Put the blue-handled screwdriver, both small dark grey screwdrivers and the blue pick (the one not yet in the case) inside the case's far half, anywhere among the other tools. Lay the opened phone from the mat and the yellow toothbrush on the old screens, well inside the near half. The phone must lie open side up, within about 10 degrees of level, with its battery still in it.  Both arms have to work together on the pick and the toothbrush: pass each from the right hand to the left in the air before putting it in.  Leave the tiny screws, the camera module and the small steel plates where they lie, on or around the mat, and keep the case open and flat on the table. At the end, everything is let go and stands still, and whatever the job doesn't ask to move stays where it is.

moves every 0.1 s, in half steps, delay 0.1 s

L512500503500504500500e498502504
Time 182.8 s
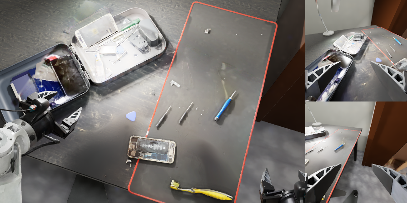C568 R584729294504557582600498496079e539717181 L443726340544556570583504445080e418719224

L543498508502514498500e492504519
L583494509504528496500e484506538
L621494505504542496500e478508559
L644498497502552498500e474506575
L653506482502560502500e469502586
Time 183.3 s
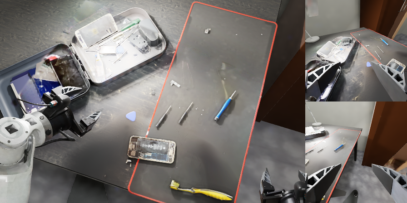C568 R584729294504557582600498496079e539717181 L466725341564554555564503423080e414719234

L647516465501564508500e467494592
L629530448497564512500e466486594
L602544441496560519500e465478590
L570560436494556523500e469474584
L540566440495550525500e469470574
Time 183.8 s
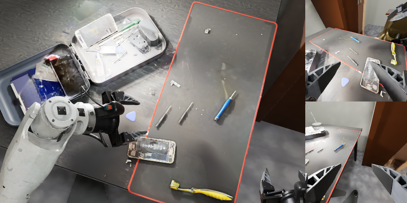C568 R584729294504557582600498496079e539717181 L496735327576564513513505401080e406716255

L513568448495540525500e472468563
L496560458494532523500e477470551
L487548469494522521500e484476538
L488528485497512512500e490484523
L493512495498504504500e495494509
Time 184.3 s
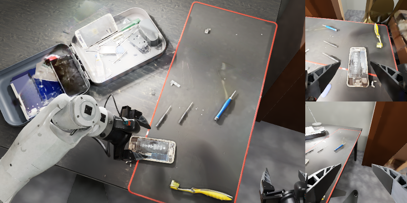C568 R584729294504557582600498496079e539717181 L496748318564576492487500401080e400710267

L498504500
hold
hold
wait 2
L506516495
L511530491
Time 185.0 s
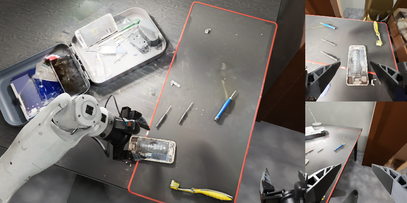C568 R584729294504557582600498496079e539717181 L496749318564576491487500401080e400710268

L511534489
L509528491
L507524493
L506516495
L504512498
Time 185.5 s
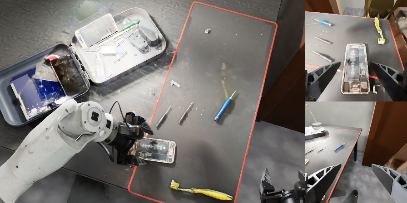C568 R584729294504557582600498496079e539717181 L499756316564576491486500401080e402712266

L504512500
L504512498
L502512498
L502508500
L500508500
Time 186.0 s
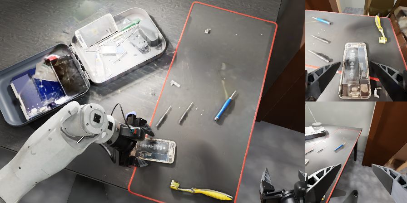C568 R584729294504557582600498496079e539717181 L499758315564576491486500401080e403712266

L500506500
L500506500
L502508500
L500508500
L498508500
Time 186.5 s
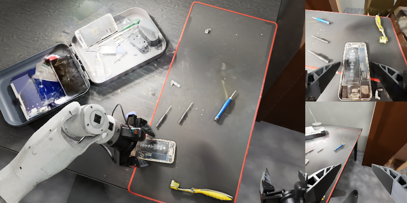C568 R584729294504557582600498496079e539717181 L500758316564576491486500401080e403712265

L496508500
L496508500
L496508500
L496508500
L496506500
L496506500
L498508500
L498508500
L496506500
L496506500
L498508500
L498504500
L496500500
L496500498500498502460
L498500498500498502460
L498500500502500502460
L498500500502500500460
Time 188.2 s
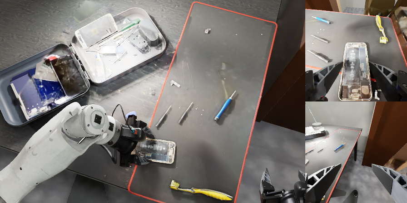C568 R584729294504557582600498496079e539717181 L500758315564576492487500401066e402712265

L498500500500500500460
L486460503
L476420504
L489434507
L500474504
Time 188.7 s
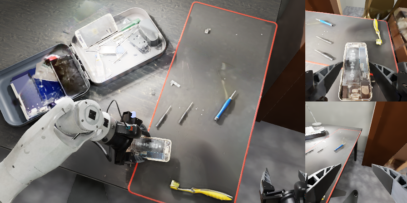C568 R584729294504557582600498496079e539717181 L496749316563577492488500401066e400710266

L504494500
L504494500
L504494500
L502494500
L502496500
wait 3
L495498509500498500490e500500498
L477498531502492500490e498500496
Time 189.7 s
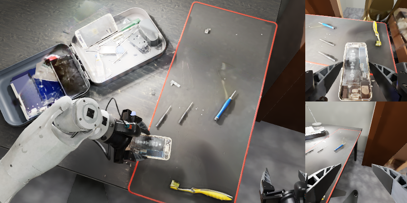C568 R584729294504557582600498496079e539717181 L496749316564577492487500401066e400710267

L452500561502484500490e493498493
L422502585500474502490e491498491
L396498601500468502490e489498487
L373496608502464500490e488498483
L350494606500458500490e486496481
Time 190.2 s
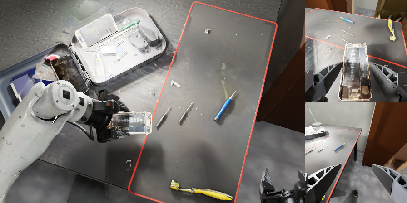C568 R584729294504557582600498496079e539717181 L476747338565576508510502400066e398709264

L333492594500456500490e484496482
L325488581500458498490e484494480
L325488560500460496490e486494481
L332488546500462496490e486496481
L348490528500466496490e488496481
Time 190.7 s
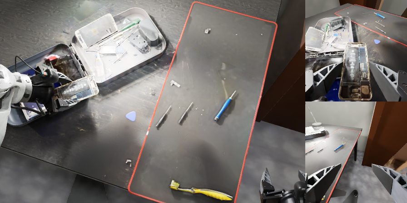C568 R584729294504557582600498496079e539717181 L433743357560574530544501410066e395708260

L373490515500470496490e490496483
L404494504500478498490e493498487
L442498500500488500490e495498492
L476502499e498498496
L492504499
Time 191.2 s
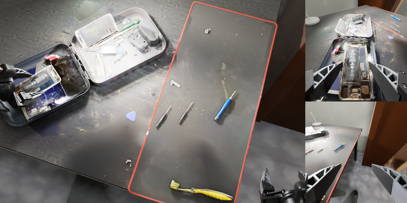C568 R584729294504557582600498496079e539717181 L413741359556572540558500418066e393708258

L496502498
L496502498
L498502498
L498504498
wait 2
L504530504
L509556505
L516562502
L512542503e489494495
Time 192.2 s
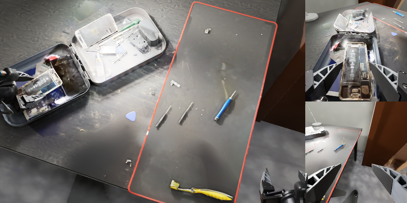C568 R584729294504557582600498496079e539717181 L414750360556573540558500419066e394709257

L508522501e479484494
L500514496
L504510500
L504508502
L502504502500500498514
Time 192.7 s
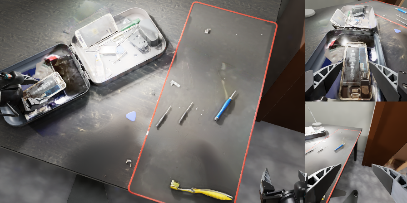C568 R584729294504557582600498496079e539717181 L415753360556573540558500419066e392708257

L502502502500500498514e492494499
L504500502502500500511e492494497
L500504498
L504502498
hold
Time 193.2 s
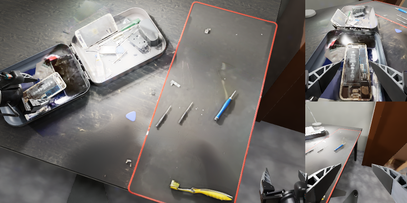C568 R584729294504557582600498496079e539717181 L415753360556573540558501419078e391707256

hold
L498486496
L493470495
L489462495500500500461
L489464495500500500461
L494480497500500500476e479482494
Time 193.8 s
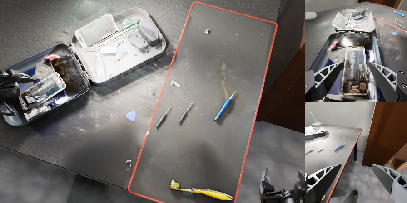C568 R584729294504557582600498496079e539717181 L414747359556573540558500419045e390705256

L496494500500500500495e483486496
L496504498
hold
hold
hold
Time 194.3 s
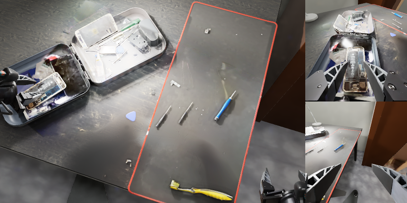C568 R584729294504557582600498496079e542717181 L413746359556572540558500418041e388704255

R491498509502494500500e508500501
R463494534506476497500e533498507
R426494558508452495500e568494513
R398498565507432491500e597486520
R385508550505420487500e618472528
R387526520501414486500e628456531
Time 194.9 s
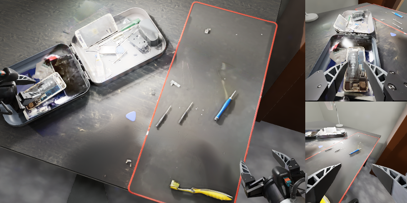C568 R562729306467552579590493543079e557713185 L413746359556572540558500418041e388703255

R408546483492412483500e630440535
R442562450486418481500e625426537
R486566427482428480500e612414533
R523564413478440480500e593412528
R548550419478454482500e573418523
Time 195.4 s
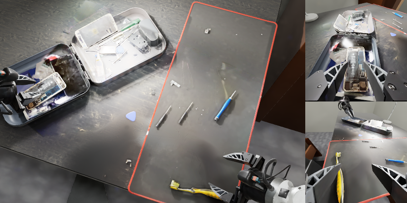C568 R546744292431565533538494592079e583698192 L413746359556572540558500418041e388703255

R553534434482468486500e552432517
R542518459489484489500e529456509
R523506486495496494500e512480503
R506500495
R502500500
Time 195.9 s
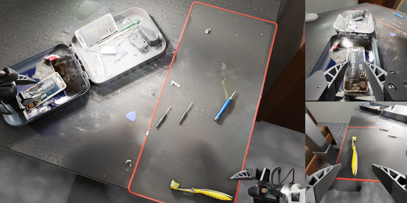C568 R554748283432572517524500597079e592688195 L413746359556572540558500418041e388703255

hold
hold
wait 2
R486522497500498500460
R472544497500496500460
R474542499500498500471
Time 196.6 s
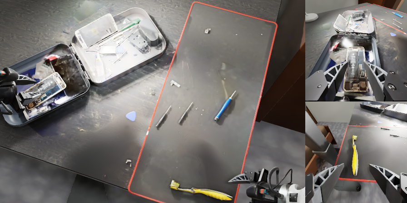C568 R551753282432572515522500598046e592689195 L413746359556572540558500418041e388703255

R484530504500500500490e499506508
R492520505e505498510
R500512504
R503506506
R498508502
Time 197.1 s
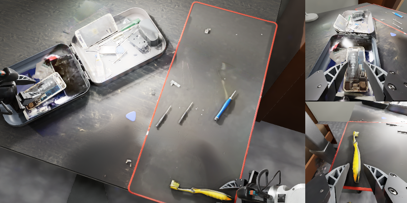C568 R549758282432572515522500598036e591691196 L413746359556572540558500418041e388703255

R498506500500500500464
R498502500500500500464
R500502500500500500479
R500502500500500500482
R500502500500500500482
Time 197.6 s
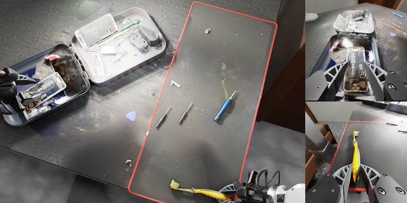C568 R549758282432572515522500598019e592690196 L413746359556572540558500418041e388703255

R500502500500500500482
R512462497
R523422494
R522442496e525450491
R507486493e514472499
hold
R500496502
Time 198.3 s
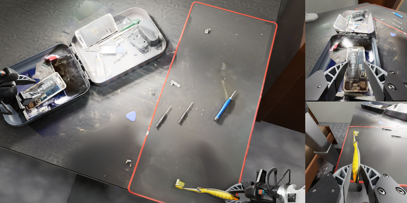C568 R552749281432572515522501598019e594684195 L413746359556572540558500418041e388703255

R498496502
R498496502
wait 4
R496502504e498502500
R490506515500504500490e495514509
R477512535500508502490e488532519
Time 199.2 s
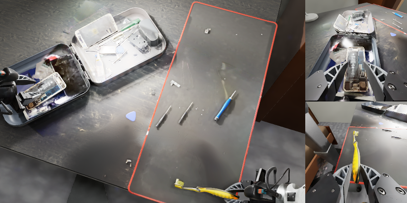C568 R551749283433572515523500597019e594686198 L413746359556572540558500418041e388703255

R461514554500508504490e484548536
R446512576502508502490e478558555
R428502596506506501490e472562575
R409492610508500499490e466560596
R394480620508496495490e462550617
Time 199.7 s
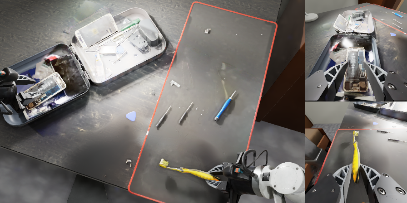C568 R536754300434573518528501596019e588696212 L413746359556572540558500418041e388703255

R379464627511494493490e458536633
R372448626515490486490e452516642
R372438618518488480490e449496644
R377428609522486476490e446476642
R387424596523486473490e445460632
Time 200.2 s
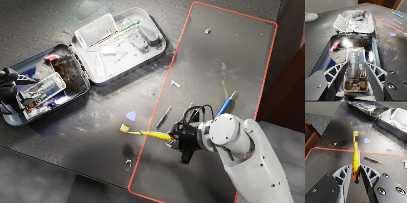C568 R506746327445581520519489598019e577700243 L413746359556572540558500418041e388703255

R402424585525488471490e446450616
R417430569525490471490e450446598
R433438555524492475490e456448577
R454450541518494482490e465458554
R472468525511496489490e479474532
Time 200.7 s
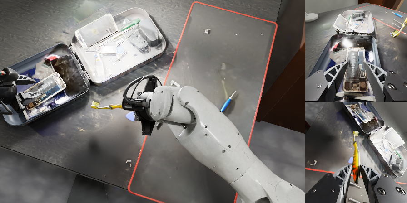C568 R488732342463587532507468595019e566690265 L413746359556572540558500418041e388703255

R489486511506500495490e491488513
R498498504
hold
hold
hold
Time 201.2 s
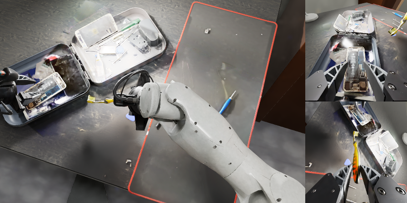C568 R486730343464587534506466594019e564688268 L413746359556572540558500418041e387703256

L517492504504506502500e498498502
L558474512515520507500e491488511
L612452516525540511500e482476522
L657442502531556513500e477466533
L682444475533562509500e475458533
L685456442528562503500e475456531
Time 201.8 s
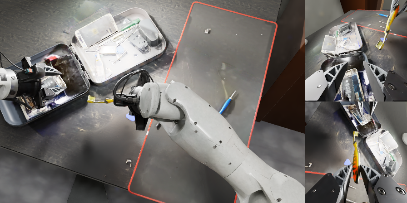C568 R486730343464587534506466594019e564688268 L443735360565568534525523406041e383697261

L662470419522556500500e479458526
L624482417514544497500e484466518
L574492440506528497500e489478511
L528496475502512500500e496490504
L508496495
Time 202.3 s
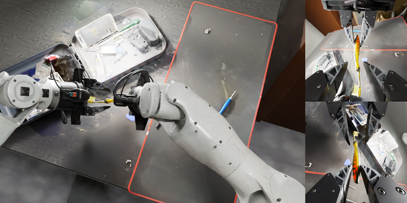C568 R486730343464587534506466594019e564688268 L470731345574564519494534406041e379690265

L502498498
hold
hold
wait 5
L510508503500500500493
L519514504500500500493
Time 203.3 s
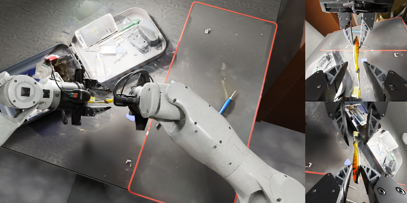C568 R486730343464587534506466594019e564688268 L471731344574564518493534406038e380690266

L519516506
L515514505
L511512505
L510510503
L508508503
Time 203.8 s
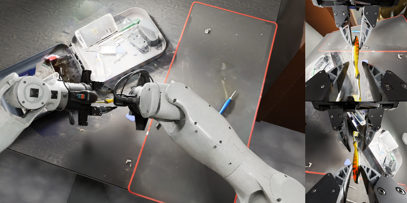C568 R486730343464587534506466594019e564688268 L474734345575564518493534406035e382693267

L508508503
L508508503
L508508503
L504506504500498500465
L500504502500498500465
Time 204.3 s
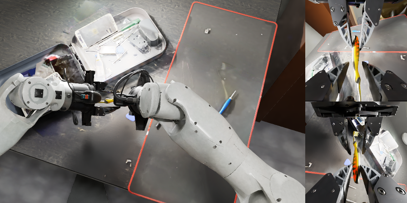C568 R486730343464587534506466594019e564688268 L476735346574564519494535406019e383694268

L500502500500500500481
L500502500500500500488
L500502500500500500488
L500502500500500500488
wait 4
R498500498500498500514
R498500498500500500514
R500500500500500500511
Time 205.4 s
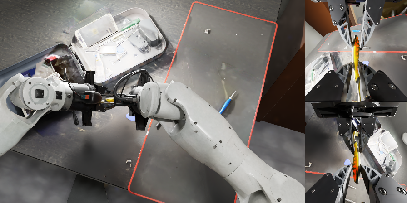C568 R486730343464587534506466594030e564688268 L476736346574564519494535406012e384694268

hold
hold
hold
hold
R513468489500500500515
R524438477500500500515
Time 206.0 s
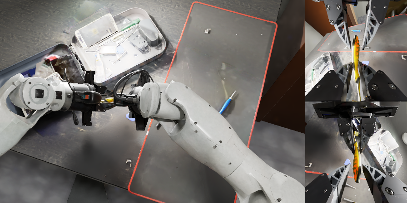C568 R487729341464587533506467594038e565687268 L476736346574564519494535406012e384694268

R521450490502500500507
R512482501
hold
hold
hold
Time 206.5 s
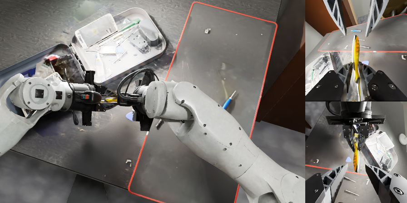C568 R489723340464587534506466594045e568684268 L476736346574564519494535406012e384694269

L485506514498496502490e500500504
L445520548491484511490e503496512
L392536584484466520490e504492522
L346540607480454524490e505488526
L316536608474446523490e505484532
L305524595470440517490e506482536
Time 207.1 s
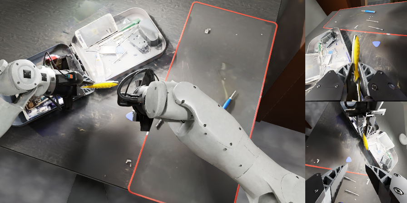C568 R489723340464587534506466594045e568684268 L451744362558577526515521403012e385693272

L314512572469440511490e506482534
L342502549473446507490e505482528
L382498528478456502490e502484522
L429496513488474499490e501490512
L470496505496490498490e500496504
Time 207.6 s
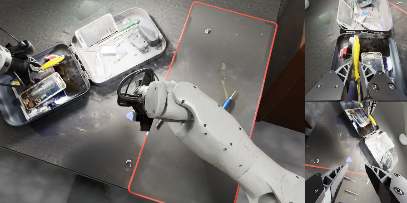C568 R489723340464587534506466594045e568684268 L411748376539588527557500418012e386689279

L492496503
hold
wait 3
L502522502
L506540503
L506534501
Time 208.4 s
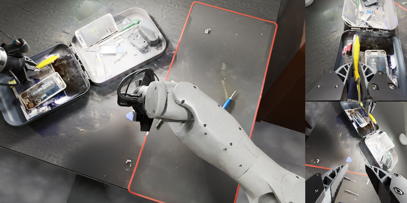C568 R489723340464587534506466594045e568684268 L411751376539588528558500419012e387689280

L502516502
L500508502
L502510500
L502510500
L502508500500500502514
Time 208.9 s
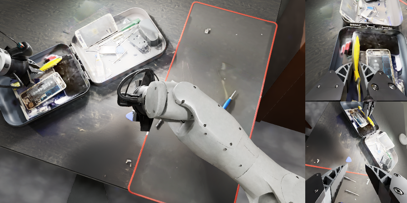C568 R489723340464587534506466594045e568684268 L411754377539588528558500419012e388691280

L500504500500500502514
L500502500500502500511
hold
hold
hold
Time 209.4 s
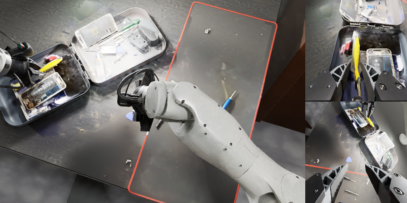C568 R489723340464587534506466594045e568684268 L411754377539588528558500419025e388690280

hold
L500484498
L496468496
L492462499
L494464499
L498480498
L498492500
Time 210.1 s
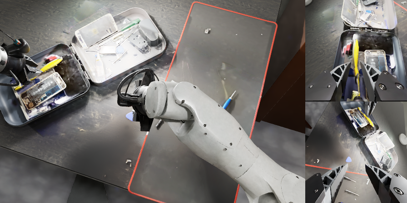C568 R489723340464587534506466594045e568684268 L410748376539588528558500418025e386689280

hold
L500496500
L500496500
L498496500
hold
hold
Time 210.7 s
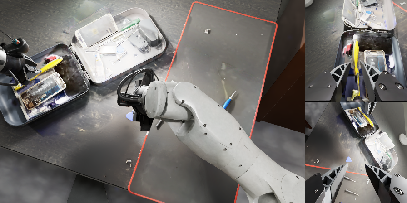C568 R489723340464587534506466594045e568684268 L410747376539588528558500418025e386688280

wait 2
R496506500e496500502
R486518499496494498500e489496509
R478538498489484495500e476492521
R470550497483478492500e463486530
R465560496481476490500e451482535
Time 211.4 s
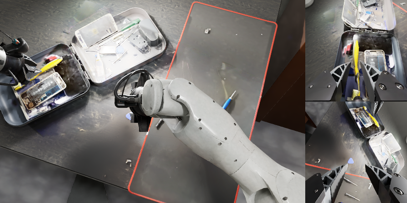C568 R486730339464590523495473596045e564682271 L410747376539588528558500418025e386688280

R466562498483474488500e446476538
R474562499482474486500e440472538
R482556504482474486500e435468537
R493546509484474486500e433468533
R501534514490478485500e434468527
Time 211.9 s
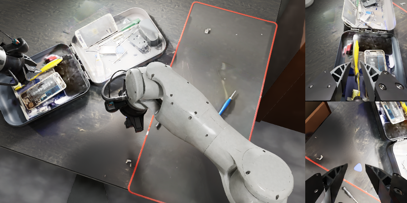C568 R481746338472596499469492595045e550676279 L410747376539588528558500418025e386688279

R508524519494482485500e438468523
R514514523495484486500e442470518
R515502525499486488500e449474513
R510496523501490490500e461480508
R505496514499496494500e474488505
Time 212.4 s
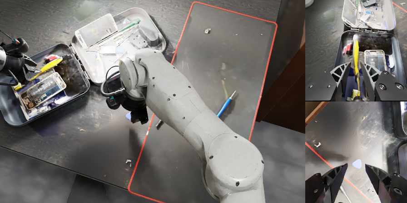C568 R485750342484598492455500589045e538670283 L410747376539588528558500418025e386688279

R501498506e490496501
hold
hold
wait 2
R500518500502498500492
R500532498502496500492
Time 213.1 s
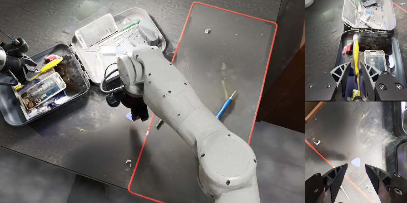C568 R485750344485598492455500589042e535670284 L410747376539588528558500418025e386688279

R499536494
R499530494498498500500
R500524496
R498516498
R498514498
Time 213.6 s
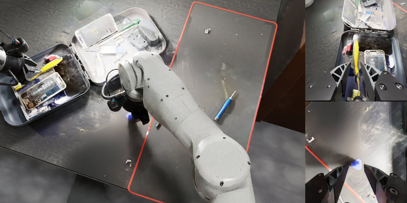C568 R485757343485598491453501588038e534672283 L410747376539588528558500418025e386688279

R498514498
R500514498
R500512500
R500510500e496494502
R500508500e496492502
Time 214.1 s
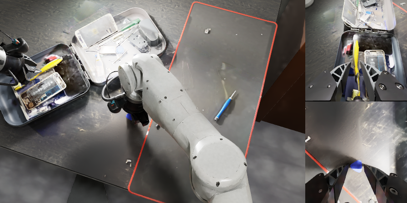C568 R485759342484598491453501588038e533673283 L410747376539588528558500418025e386688279

R502506502
R500508500
R500508500
R502508498
R502508498
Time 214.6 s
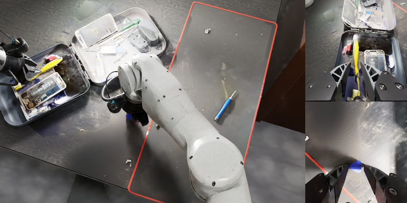C568 R484759343485598491453500588037e532672283 L410747376539588528558500418025e386688279

R500506496
R502506496
R502508496
R502508496
R502506498
R500506498
R502508496
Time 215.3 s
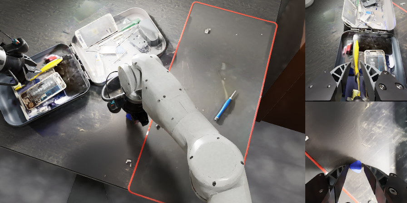C568 R484759343484598491453500588037e532672283 L410747376539588528558500418025e386688279

R502508496
R502506496
R502506496
R499502492
R499498488
R499500490
R502504498
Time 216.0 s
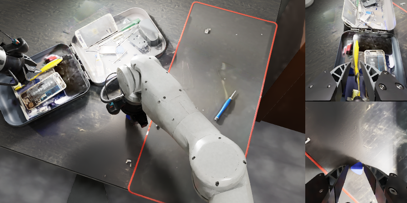C568 R484759341485598491453501588037e533672283 L410747376539588528558500418025e386688279

R502504500500498500494
R502502500500498500494
R502502500500500500488
R502502500500500500488
R502502500500500500488
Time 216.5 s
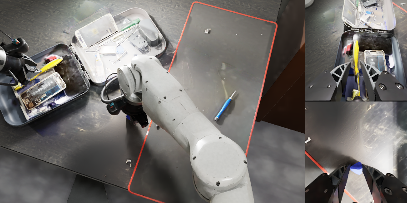C568 R484759341484598491452500588029e534672283 L410747376539588528558500418025e386688279

R502502500500500500494
R502502500500500500494
R504462500500500500494
R506420501500500500504
R505434510
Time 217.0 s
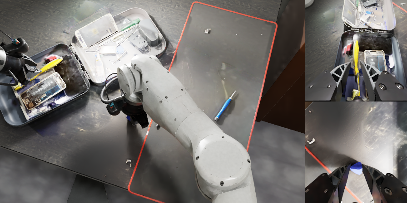C568 R484753340485598490452502588029e535671283 L410747376539588528558500418025e386688279

R503474512
R500496502
hold
R498496500
R498496500
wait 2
R496498500e502498500
R494500505504502504500e506500499
R489504511509502505500e514500499
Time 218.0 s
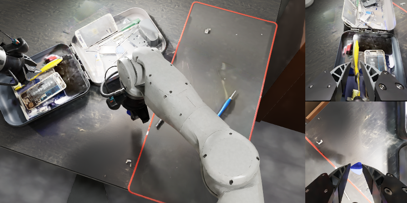C568 R484750342484598492452500588029e538667284 L410747376539588528558500418025e386688279

R487508513511504509500e518502498
R483510514513504513500e524502498
R486510516516506514500e530504495
R484508520516508516500e534504494
R482506518518508518500e535504492
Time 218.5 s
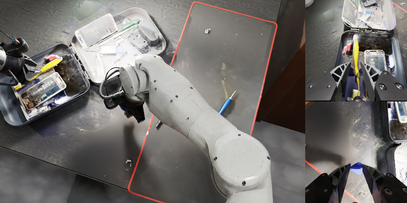C568 R478750347471595507458481589029e544668283 L410747376539588528558500418025e386688279

R484506516520510520500e541504490
R485502514520510522500e545506487
R491498513520512522500e545506487
R493494509520514522500e547504485
R499492506520516522500e546504483
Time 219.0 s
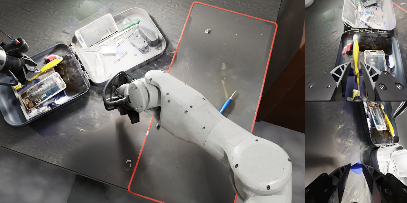C568 R473749352454584530474455586029e554668280 L410747376539588528558500418025e386688279

R504486502520518522500e548504481
R510484499520518520500e548504477
R515480494518520520500e548504477
R521478492518520520500e546504475
R527476489518520518500e545504473
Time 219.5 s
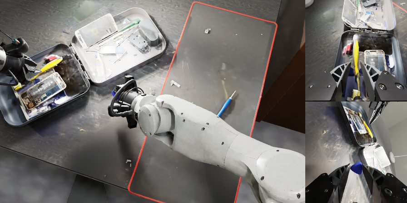C568 R474742354446564554500436577029e566669275 L410747376539588528558500418025e386688279

R531476485516522516500e541502474
R532474483514520515500e539502474
R534474480513518513500e537502474
R538476482513520513500e534500474
R536480480509518511500e530500477
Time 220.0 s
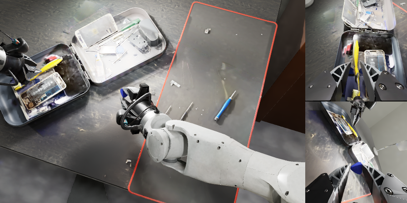C568 R482733351450547573523426564029e575669269 L410747376539588528558500418025e386688279

R534480480509514509500e526500479
R530482483509514507500e522500482
R525488485505512506500e516502484
R517492488502508504500e513502489
R511498491e507500493
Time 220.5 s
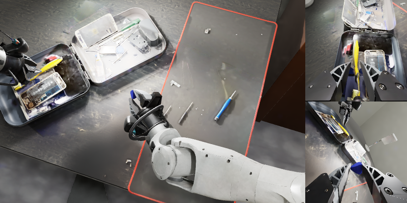C568 R488728348456539581534424556029e579669265 L410747376539588528558500418025e386688279

R505502493e504500496
R504502498
hold
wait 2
L514500501500500498500e502502498
L550496497501502488500e504508496
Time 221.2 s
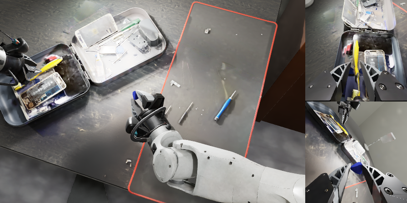C568 R489728347456539581535425555029e580669264 L411747376539588528558500419025e386689279

L599490488501506476500e507518491
L638484472499508468500e511526489
L662474457496510460500e512530485
L673464442491512457500e514532482
L667454426487512455500e514532480
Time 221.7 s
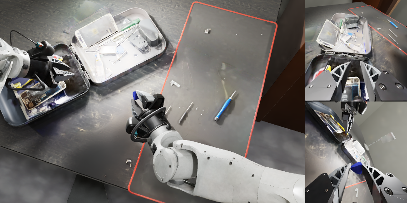C568 R489728347457539581535425555029e580669264 L447740368567571522549480415025e388694276

L656446417485512457500e514530478
L634446414484512461500e512528477
L608448418485512467500e512524479
L578458436487508475500e508518483
L544474461493506487500e505512489
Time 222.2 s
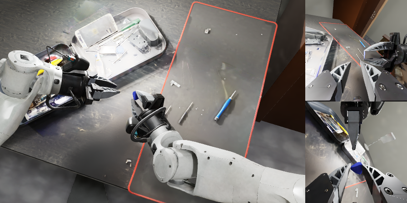C568 R489728347457539581535425555029e580669264 L479726348588547506530454416025e391700272

L516492484e504506496
L504498498
hold
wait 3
L516508500
L526514501
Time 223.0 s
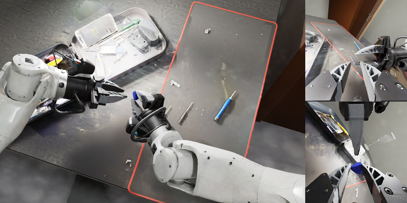C568 R489728347457539581535425555029e580669264 L482726346589546505528453416025e392702272

L528514499
L520512502
L516510502e499494506
L514508503e495490507
L508508501
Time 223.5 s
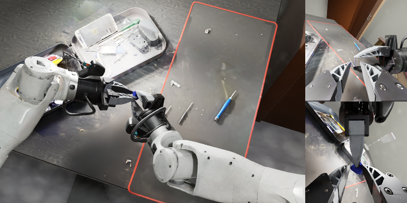C568 R489728347457539581535425555029e580669264 L487728346589545504528453416025e395703273

L508506501
L508506501
L510506501
L510506501e494492505
L506504501502500500475e490490505
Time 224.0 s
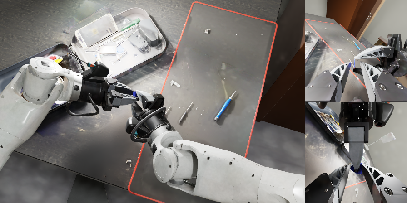C568 R489728347457539581535425555029e580669264 L490729346589545504528453417025e395703274

L498502500500500500475
L498502500500500500489
hold
hold
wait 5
R500500500500500500514
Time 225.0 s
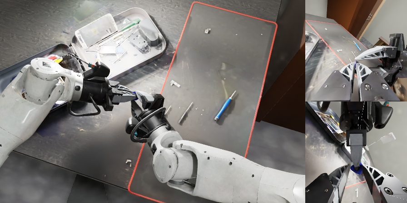C568 R489728347456539581535425556029e580669264 L490730346589545505528453416000e394702275

R500500500500500500514
R500500500500500500509
hold
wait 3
R505496489
R510490479
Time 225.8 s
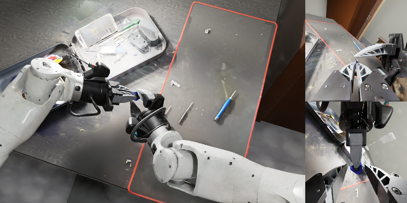C568 R489728346457539581535425556042e581669264 L490730346589545504528453416000e394702275

R512488477
R510490483
R509492487
R505492487
R503494490
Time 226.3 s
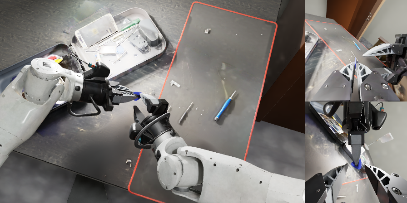C568 R492726342457539581535425556042e584668261 L490730346589545504528453416000e394702275

R503494490
R505494489
R505494489
R503496494
R500496496
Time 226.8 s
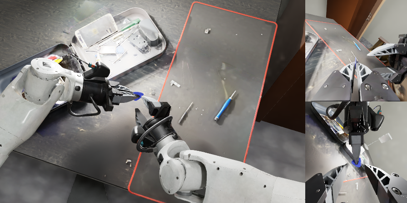C568 R493725340457539581535425556042e586667259 L490730346589545504528453416000e394702275

R498498498
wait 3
R508500499500502500500e504500496
R534506502494508501500e514500482
R575514506484518504500e528498463
R611518504476528504500e540496444
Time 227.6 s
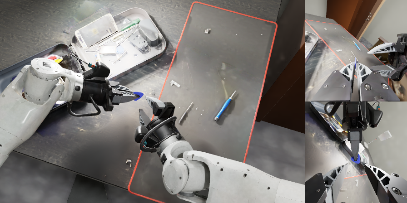C568 R500727340461543581539428557042e589666254 L490730346589545504528453416000e394702275

R640520497473536507500e549492427
R659520483469540511500e551490410
R673518466465544514500e549486392
R677512447463546516500e544482381
R670506430466546520500e535478372
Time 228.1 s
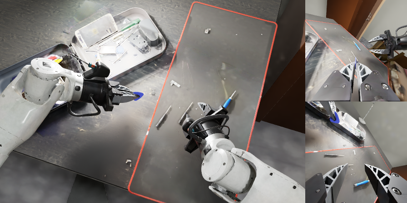C568 R534731335481562576563449558042e599664236 L490730346589545504528453416000e394702275

R658496415468546523500e524474367
R641488405470544525500e510472364
R625478403477540527500e498470369
R602474401481536526500e487468377
R585470409484534524500e478470390
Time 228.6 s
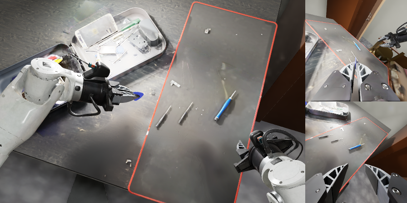C568 R570728310489579560591484538042e602657203 L490730346589545504528453416000e394702275

R564466421488530519500e474472408
R548466437492524517500e474476426
R529478451493516513500e478482446
R519488468497510506500e487490467
R507494487e492496485
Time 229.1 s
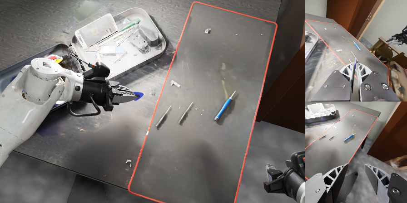C568 R580722296488582556598499521042e598652185 L490730346589545504528453416000e394702275

R502498496
R498498500
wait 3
L497502512500494500500e502500500
L487510546498482504500e505500506
L470522582497468506500e507500513
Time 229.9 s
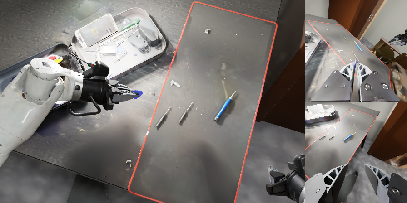C568 R580721296488582556598500521042e597651184 L488731350588547510534454418000e395702275

L453530609495458509500e512498517
L438538617493454511500e514498521
L429540612491452513500e514496523
L429540594491456513500e512496519
L441532569493466511500e510496517
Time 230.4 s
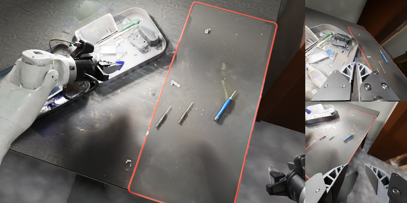C568 R580721296488582556598500521042e597651184 L472740379571557541569456443000e397701279

L462520538495480507500e507498511
L487508513496494502500e505500506
hold
hold
hold
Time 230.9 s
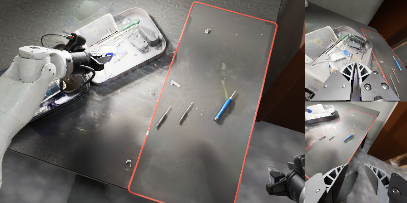C568 R580721296488582556598500521042e597651184 L467743384565560546575457450000e399701281

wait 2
L508524503
L515548508
L517560510
L515558512
L509536507
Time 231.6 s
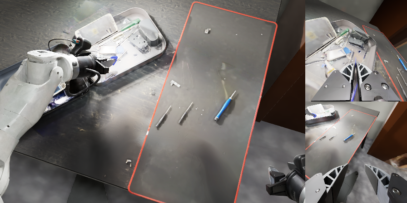C568 R580721296488582556598500521042e597651184 L470753386566560545575457450000e402702283

L504516502
L502504504
L502508502
L500504502500500500514e494494505
L502504498500500500514e494494503
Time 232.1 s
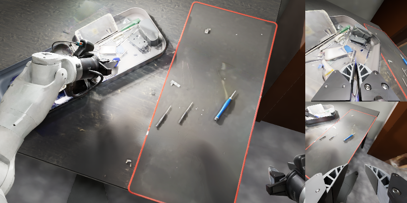C568 R580721296488582556598500521042e597651184 L471755387565560546575456450004e404703284

L502506498500500500509
L502504498
L502504496
L502504496
L495488494
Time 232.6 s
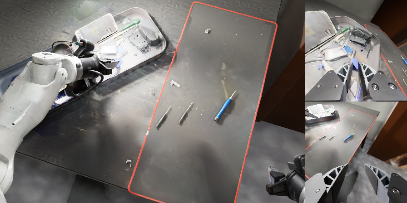C568 R580721296488582556598500521042e597651184 L471755387565560546575457450013e403702284

L491472491
L481438490502500500532
L472414487502500500532
L481440494502500500518
L492478503
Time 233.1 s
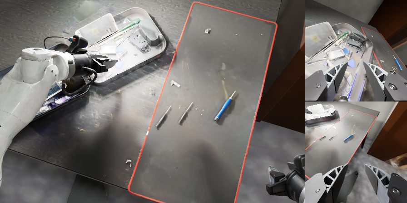C568 R580721296488582556598500521042e597651184 L467743384566560545574456450044e398700282

hold
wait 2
L502500502e500500500
L518500500502500502500e504502504
L540498500504500504500e511502509
L566494495504502504500e516502514
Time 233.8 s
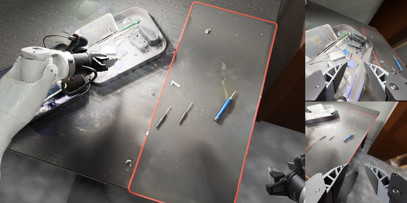C568 R580721296488582556598500521042e597651184 L470744384564561546576458450044e399700283

L581492489504504504500e522500520
L593492484505504506500e525500524
L602492477505504508500e529498527
L611490468505504508500e533496529
L610490458505504510500e533494531
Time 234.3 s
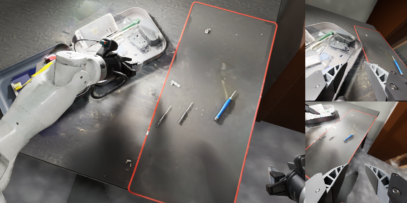C568 R580721296488582556598500521042e597651184 L490744380561563547578464448044e404700287

L607492447505506512500e535492530
L600496437503506514500e537490530
L589500430502504516500e538488532
L577502426502506518500e537486530
L562504423504506520500e535484529
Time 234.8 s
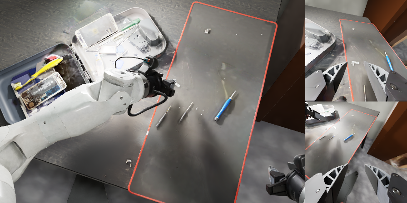C568 R580721296488582556598500521042e597651184 L516745363552571547581477446044e414697295

L544508425504504522500e533482527
L531510426502506522500e531482525
L519508436502504520500e526482521
L508508445504504520500e524484518
L503506455504504516500e518486514
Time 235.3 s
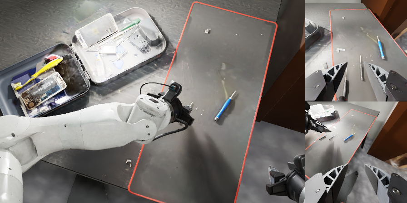C568 R580721296488582556598500521042e597651184 L522748346538579548582495444044e421693301

L501504468501502512500e513490511
L500500482503502508500e509494507
L503498492e502496504
hold
L502496502
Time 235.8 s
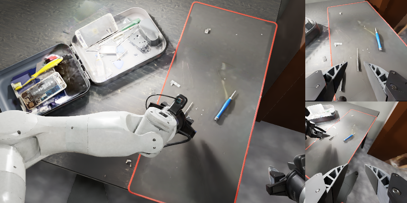C568 R580721296488582556598500521042e597651184 L521749341533581548582501443044e423692303

L502496502
L502496500
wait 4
L508522503500500500474
L517544506500500500474
L509548505498500500486
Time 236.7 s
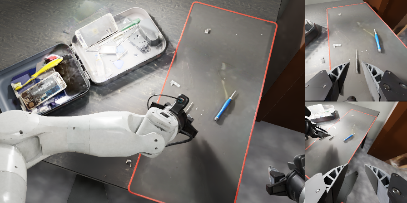C568 R580721296488582556598500521042e597651184 L524752342534580549582500442020e425692303

L502540504
L498526504
L500520500
L500514502
L498512500
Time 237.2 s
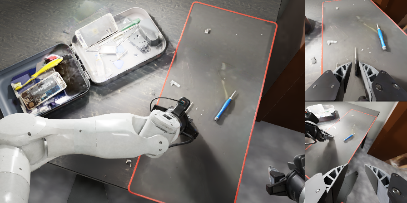C568 R580721296488582556598500521042e597651184 L525758343534581548582500442019e427694302

L498508500500500502481
L498506500500500502481
L498504500500500500494
L496504500500498500495
L496504500500498500495
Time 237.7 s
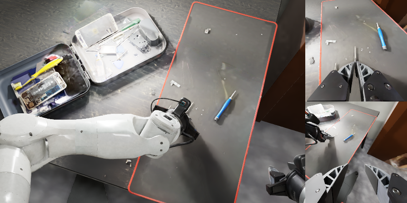C568 R580721296488582556598500521042e597651184 L525758343534580548582500443005e427694302

L496504500498500502495
L491464491
L486424483
L499434492
L506472499
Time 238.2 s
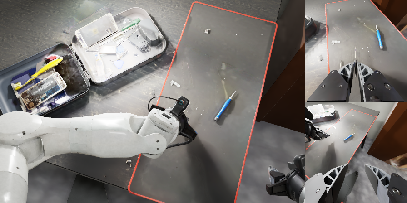C568 R580721296488582556598500521042e597651184 L523749341533581548582500443005e425693303

hold
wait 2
L487494528504496500495e494500499
L445488594511484507495e485504493
L383484665516470516495e477508488
L323482695514460523495e468508485
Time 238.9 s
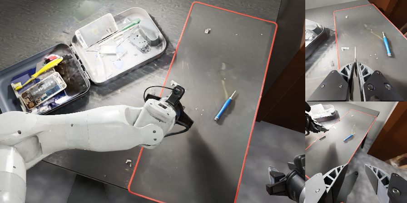C568 R580721296488582556598500521042e597651184 L512747359523579556587509451005e422693302

L290486681509456525495e464506486
L299492634504462522495e470506487
L361498575501474514495e481504490
L442504526499488506495e494502497
L490502505
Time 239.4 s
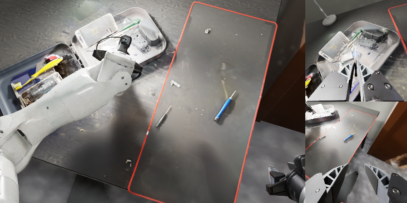C568 R580721296488582556598500521042e597651184 L472745388494578562593526476005e416694299

hold
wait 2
L501528508
L500556516
L497566512
L497542506
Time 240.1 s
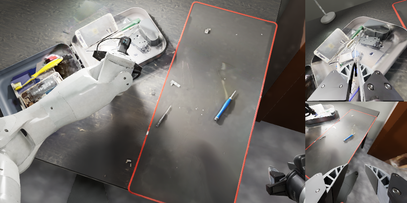C568 R580721296488582556598500521042e597651184 L472753390494578562594526476005e418694300

L498520500e499490506
L500508502e497488508
L496504504
L496504502500500500514
L498502500500500500514
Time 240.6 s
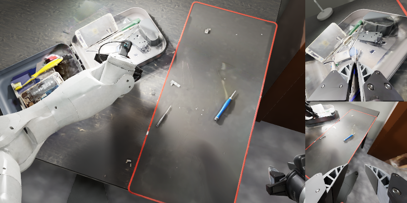C568 R580721296488582556598500521042e597651184 L473757390495578562594526476008e419694300

L496500502500500500510
hold
L496500502
hold
L498484496
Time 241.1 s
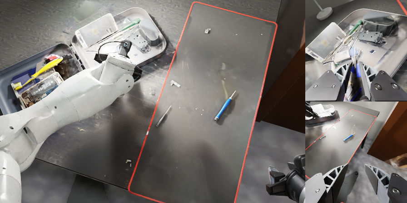C568 R580721296488582556598500521042e597651184 L472757390495579562594526476017e418693300

L499468492
L505444487502500498527
L506430483502500498527
L505456489500500498514e485480508
L506484497e493484509
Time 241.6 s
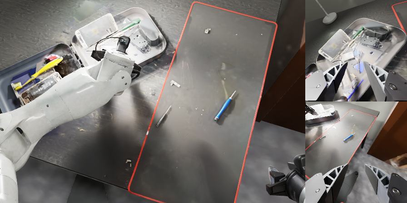C568 R580721296488582556598500521042e597651184 L473745387495578562594525476044e415692300

L498498500
hold
hold
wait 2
L525500485498506498500e500496502
L579500444493516489500e503488508
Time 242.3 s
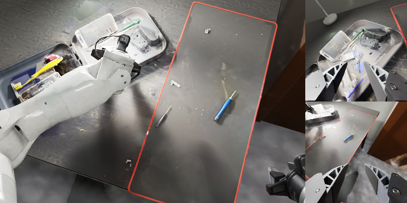C568 R580721296488582556598500521042e597651184 L474746386495579561594525475044e415689302

L633500386484528482500e503480514
L648504334474536481500e506474517
L625510310469536487500e506472517
L580514323469530493500e506474515
L542510381480520498500e503482510
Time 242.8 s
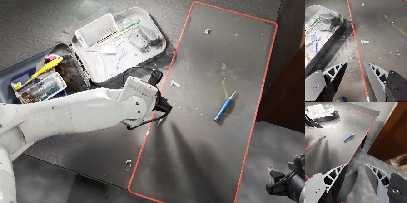C568 R580721296488582556598500521043e597651184 L505748345521590537585501448044e416685305

L511502455494508501500e502492504
L501498494
hold
hold
hold
L501522494500500500474
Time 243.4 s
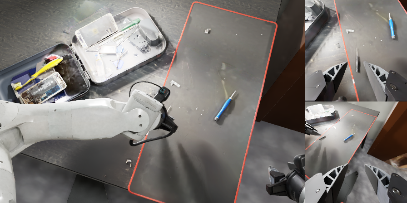C568 R580721296488582556598500521043e597651184 L506749339522591534583500445044e416684305

L505544487500500500474
L505548487498500500486
L504536496
L502524502
L502518500
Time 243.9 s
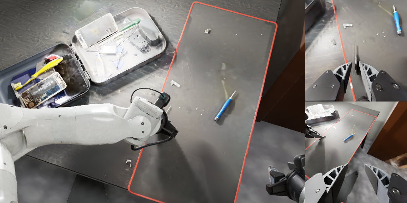C568 R580721296488582556598500521043e597651184 L507757339523591534584500445019e417686304

L502512500
L502510500
L502506500500500500481
L502504498500500500481
L502504498500500500494
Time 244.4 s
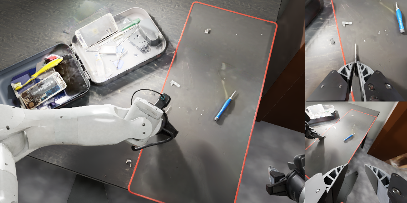C568 R580721296488582556598500521043e597651184 L507759339523591534584500445006e417686304

L502504498500500500495
L500504498500500502495
L497464492
L493424487
L500436498
L504474504
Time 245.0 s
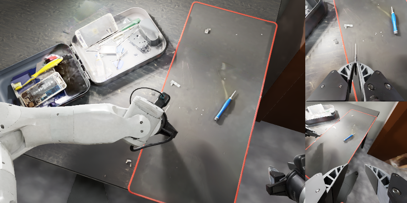C568 R580721296488582556598500521043e597651184 L506749337522591534584500445006e416684305

L500496502
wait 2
L497498512500498500495e498500500
L487496548502488500495e500498502
L471492591504476500495e504496504
L453486626506464499495e506496503
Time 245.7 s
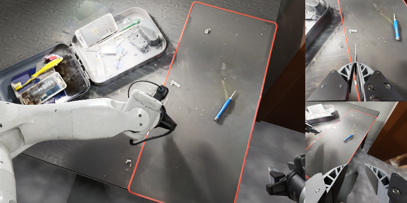C568 R580721296488582556598500521043e597651184 L503749346519591537588501452006e416683306

L433482644506456499495e509496505
L415482650504452500495e511494507
L400482641502450500495e513494507
L392486624498452498495e513494507
L394492600496454496495e511496505
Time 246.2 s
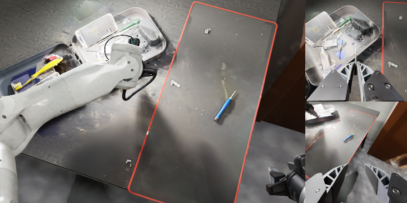C568 R580721296488582556598500521043e597651184 L480745382501590543600502492006e418682307

L405496574498460496495e511496505
L429500550498470496495e508496503
L457500529498482498495e506498503
L485498512498494498495e504498502
hold
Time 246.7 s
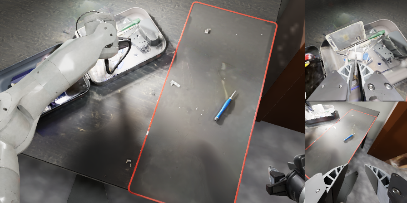C568 R580721296488582556598500521043e597651184 L464746393494591540599500515006e420682307

L502496502
L504498500
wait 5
L498530504
L499558510
L493566507
L494540503
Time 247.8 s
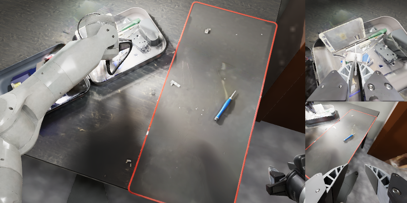C568 R580721296488582556598500521043e597651184 L465753395495591540599499514006e422683307

L494518501
L496510500
L496510500
L498506500500500502514
L498504500500500502514
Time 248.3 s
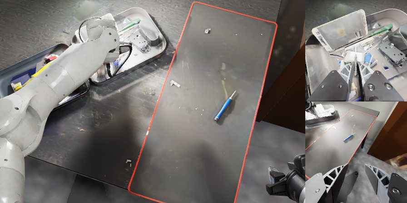C568 R580721296488582556598500521043e597651184 L464756395495592540599499515008e424684307

L498502500500500502510
L496502500
hold
hold
hold
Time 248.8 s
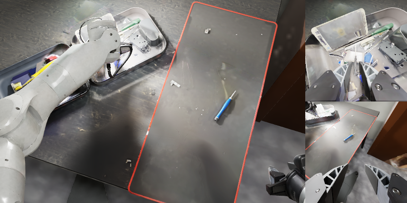C568 R580721296488582556598500521043e597651184 L464756395494592540599500515018e423684307

L500484498
L499468494
L503444494502500498527
L503430492502500498526
L504454498502500498513
L504484502
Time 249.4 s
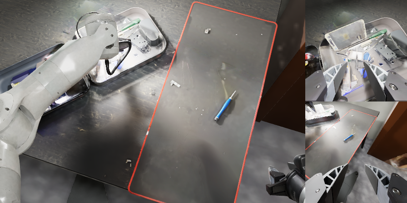C568 R580721296488582556598500521043e597651184 L464745394494591541599500515043e421682308

hold
hold
L524500498500506500500e506498503
L590502491506522497500e527496509
L676502476511544493500e554494514
L740502447515562492500e578488516
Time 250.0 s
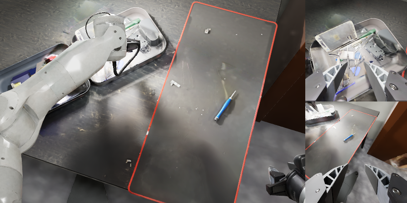C568 R580721296488582556598500521043e597651184 L482746391503590544600497499043e427680309

L770500411517574494500e592480517
L767502380520580496500e596474512
L737504359518580496500e591472505
L686510356514572501500e580472500
L630512378510556503500e564474497
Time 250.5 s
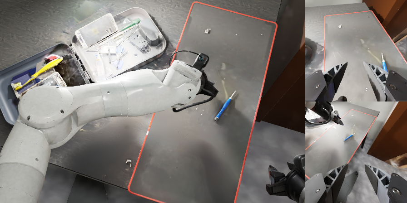C568 R580721296488582556598500521043e597651184 L546747361539582542577497436043e447676311

L572510422506536503500e540482498
L523504473504514502500e514492499
hold
hold
hold
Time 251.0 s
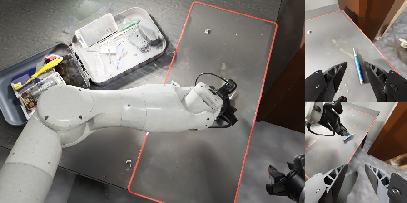C568 R580721296488582556598500521043e597651184 L555749351544581539566500425043e454674311

hold
L499522486500500500485
L497544472500500500485
L498548478498502500492
L503538492
L502524504
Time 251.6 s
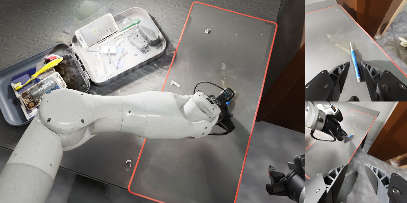C568 R580721296488582556598500521043e597651184 L555756348545581538565500424029e454676310

L502518500
L502512500
L502510500
L502506498500500502470
L502504498500500502470
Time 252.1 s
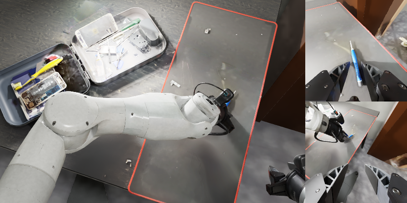C568 R580721296488582556598500521043e597651184 L556758349545581538565500424015e456678309

L500504498500500500486
L498504498500500500492
L498504498500500500492
L498504498498500500492
L491464493
L484422486
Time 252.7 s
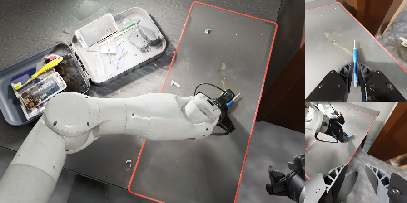C568 R580721296488582556598500521043e597651184 L554757347544582538565500424008e455677309

L495434494
L504472500
hold
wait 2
L493498511500496498492e494506501
L470494537499486494492e470520499
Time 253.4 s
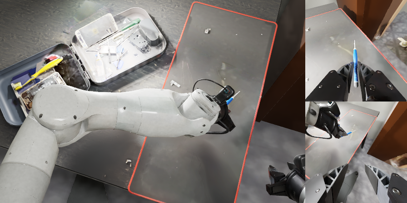C568 R580721296488582556598500521043e597651184 L553749347545581538566499425008e448675311

L429492576497474490492e439536496
L385492611497464490492e415546491
L339492637501454492492e398548483
L302494643503450494492e390546471
L276494632506450497492e390538465
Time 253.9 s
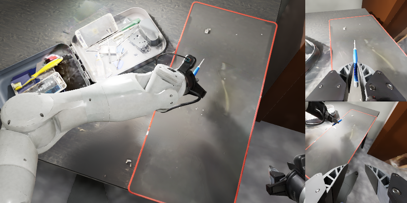C568 R580721296488582556598500521043e597651184 L525746373537578551584495447008e432683309

L274490610508454503492e402526462
L311488578509464505492e424516468
L382490544506478503492e456508479
L455496515502492502492e483504492
L496498500
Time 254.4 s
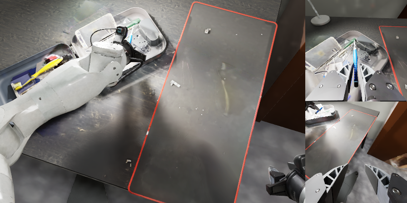C568 R580721296488582556598500521043e597651184 L480744395516575565597500476008e413688302

hold
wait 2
L505528508
L506558515
L499562512
L497534506
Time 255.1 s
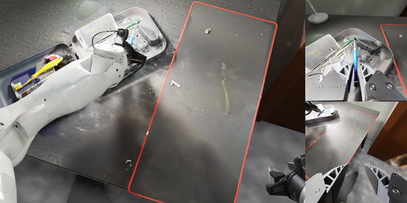C568 R580721296488582556598500521043e597651184 L481752397517575564597500475008e415690302

L500514504
L500508502
L500508502
L500504502500500500514
L500504502500500500514
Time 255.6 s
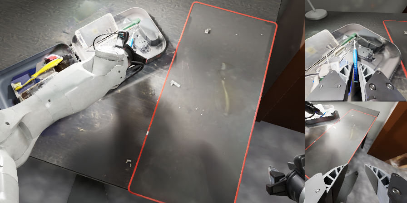C568 R580721296488582556598500521043e597651184 L481754398516575564597500475011e417690302

L500502502500500500510
L500500500
hold
hold
L500484496
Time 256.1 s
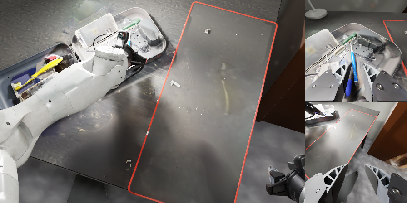C568 R580721296488582556598500521043e597651184 L481754398516575564597500475020e416690302

L499468492
L497450488500500500524
L495438486502500500524
L499458494502502498512
L500484500
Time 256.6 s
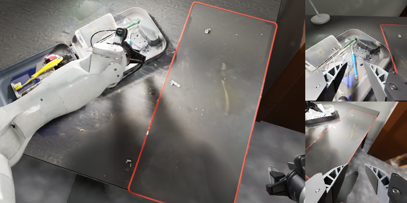C568 R580721296488582556598500521043e597651184 L481744395517574565597500475044e413689301

hold
hold
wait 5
L496496496e494498499
L481484488498498498500e477490496
L463468476496498498500e457480490
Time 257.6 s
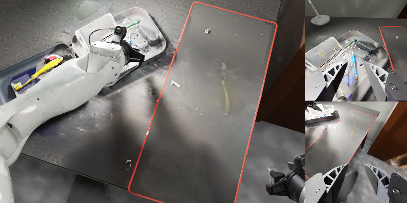C568 R580721296488582556598500521043e597651184 L479743393517575563597499475044e409686300

L448452463494500499500e438468484
L442442446492500499500e427460475
L436438430490502503500e422452468
L441440416488506505500e424448462
L442446410490506505500e427448455
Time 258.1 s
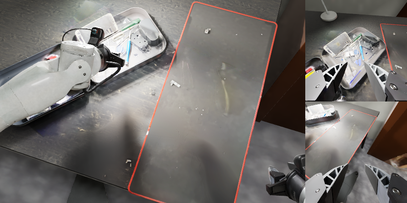C568 R580721296488582556598500521043e597651184 L464730377517582555597497474044e393677294

L448454409491506507500e437450452
L457466412491508509500e449456457
L469474431493506507500e462466466
L482486458494504505500e480480478
L492494485e493492493
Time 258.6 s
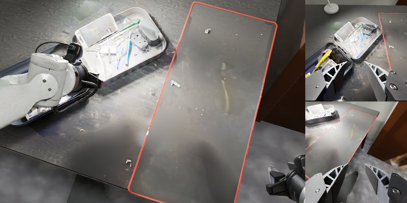C568 R580721296488582556598500521043e597651184 L454722358515587547595500469044e380667285

hold
hold
hold
hold
hold
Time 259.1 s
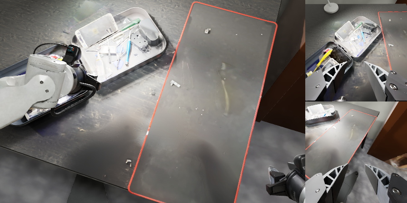C568 R580721296488582556598500521043e597651184 L454722357515587547595500469044e380666284

hold
hold
hold
hold
hold
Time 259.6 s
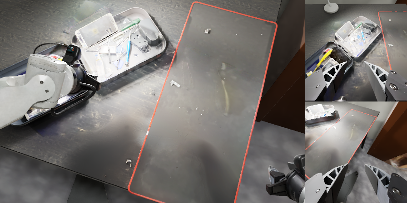C568 R580721296488582556598500521043e597651184 L454722357515587547595500469044e380666284

hold
hold
hold
hold
hold
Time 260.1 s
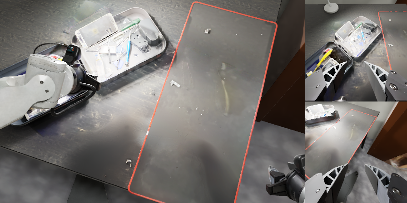C568 R580721296488582556598500521043e597651184 L454722357515587547595500469044e379666284

done
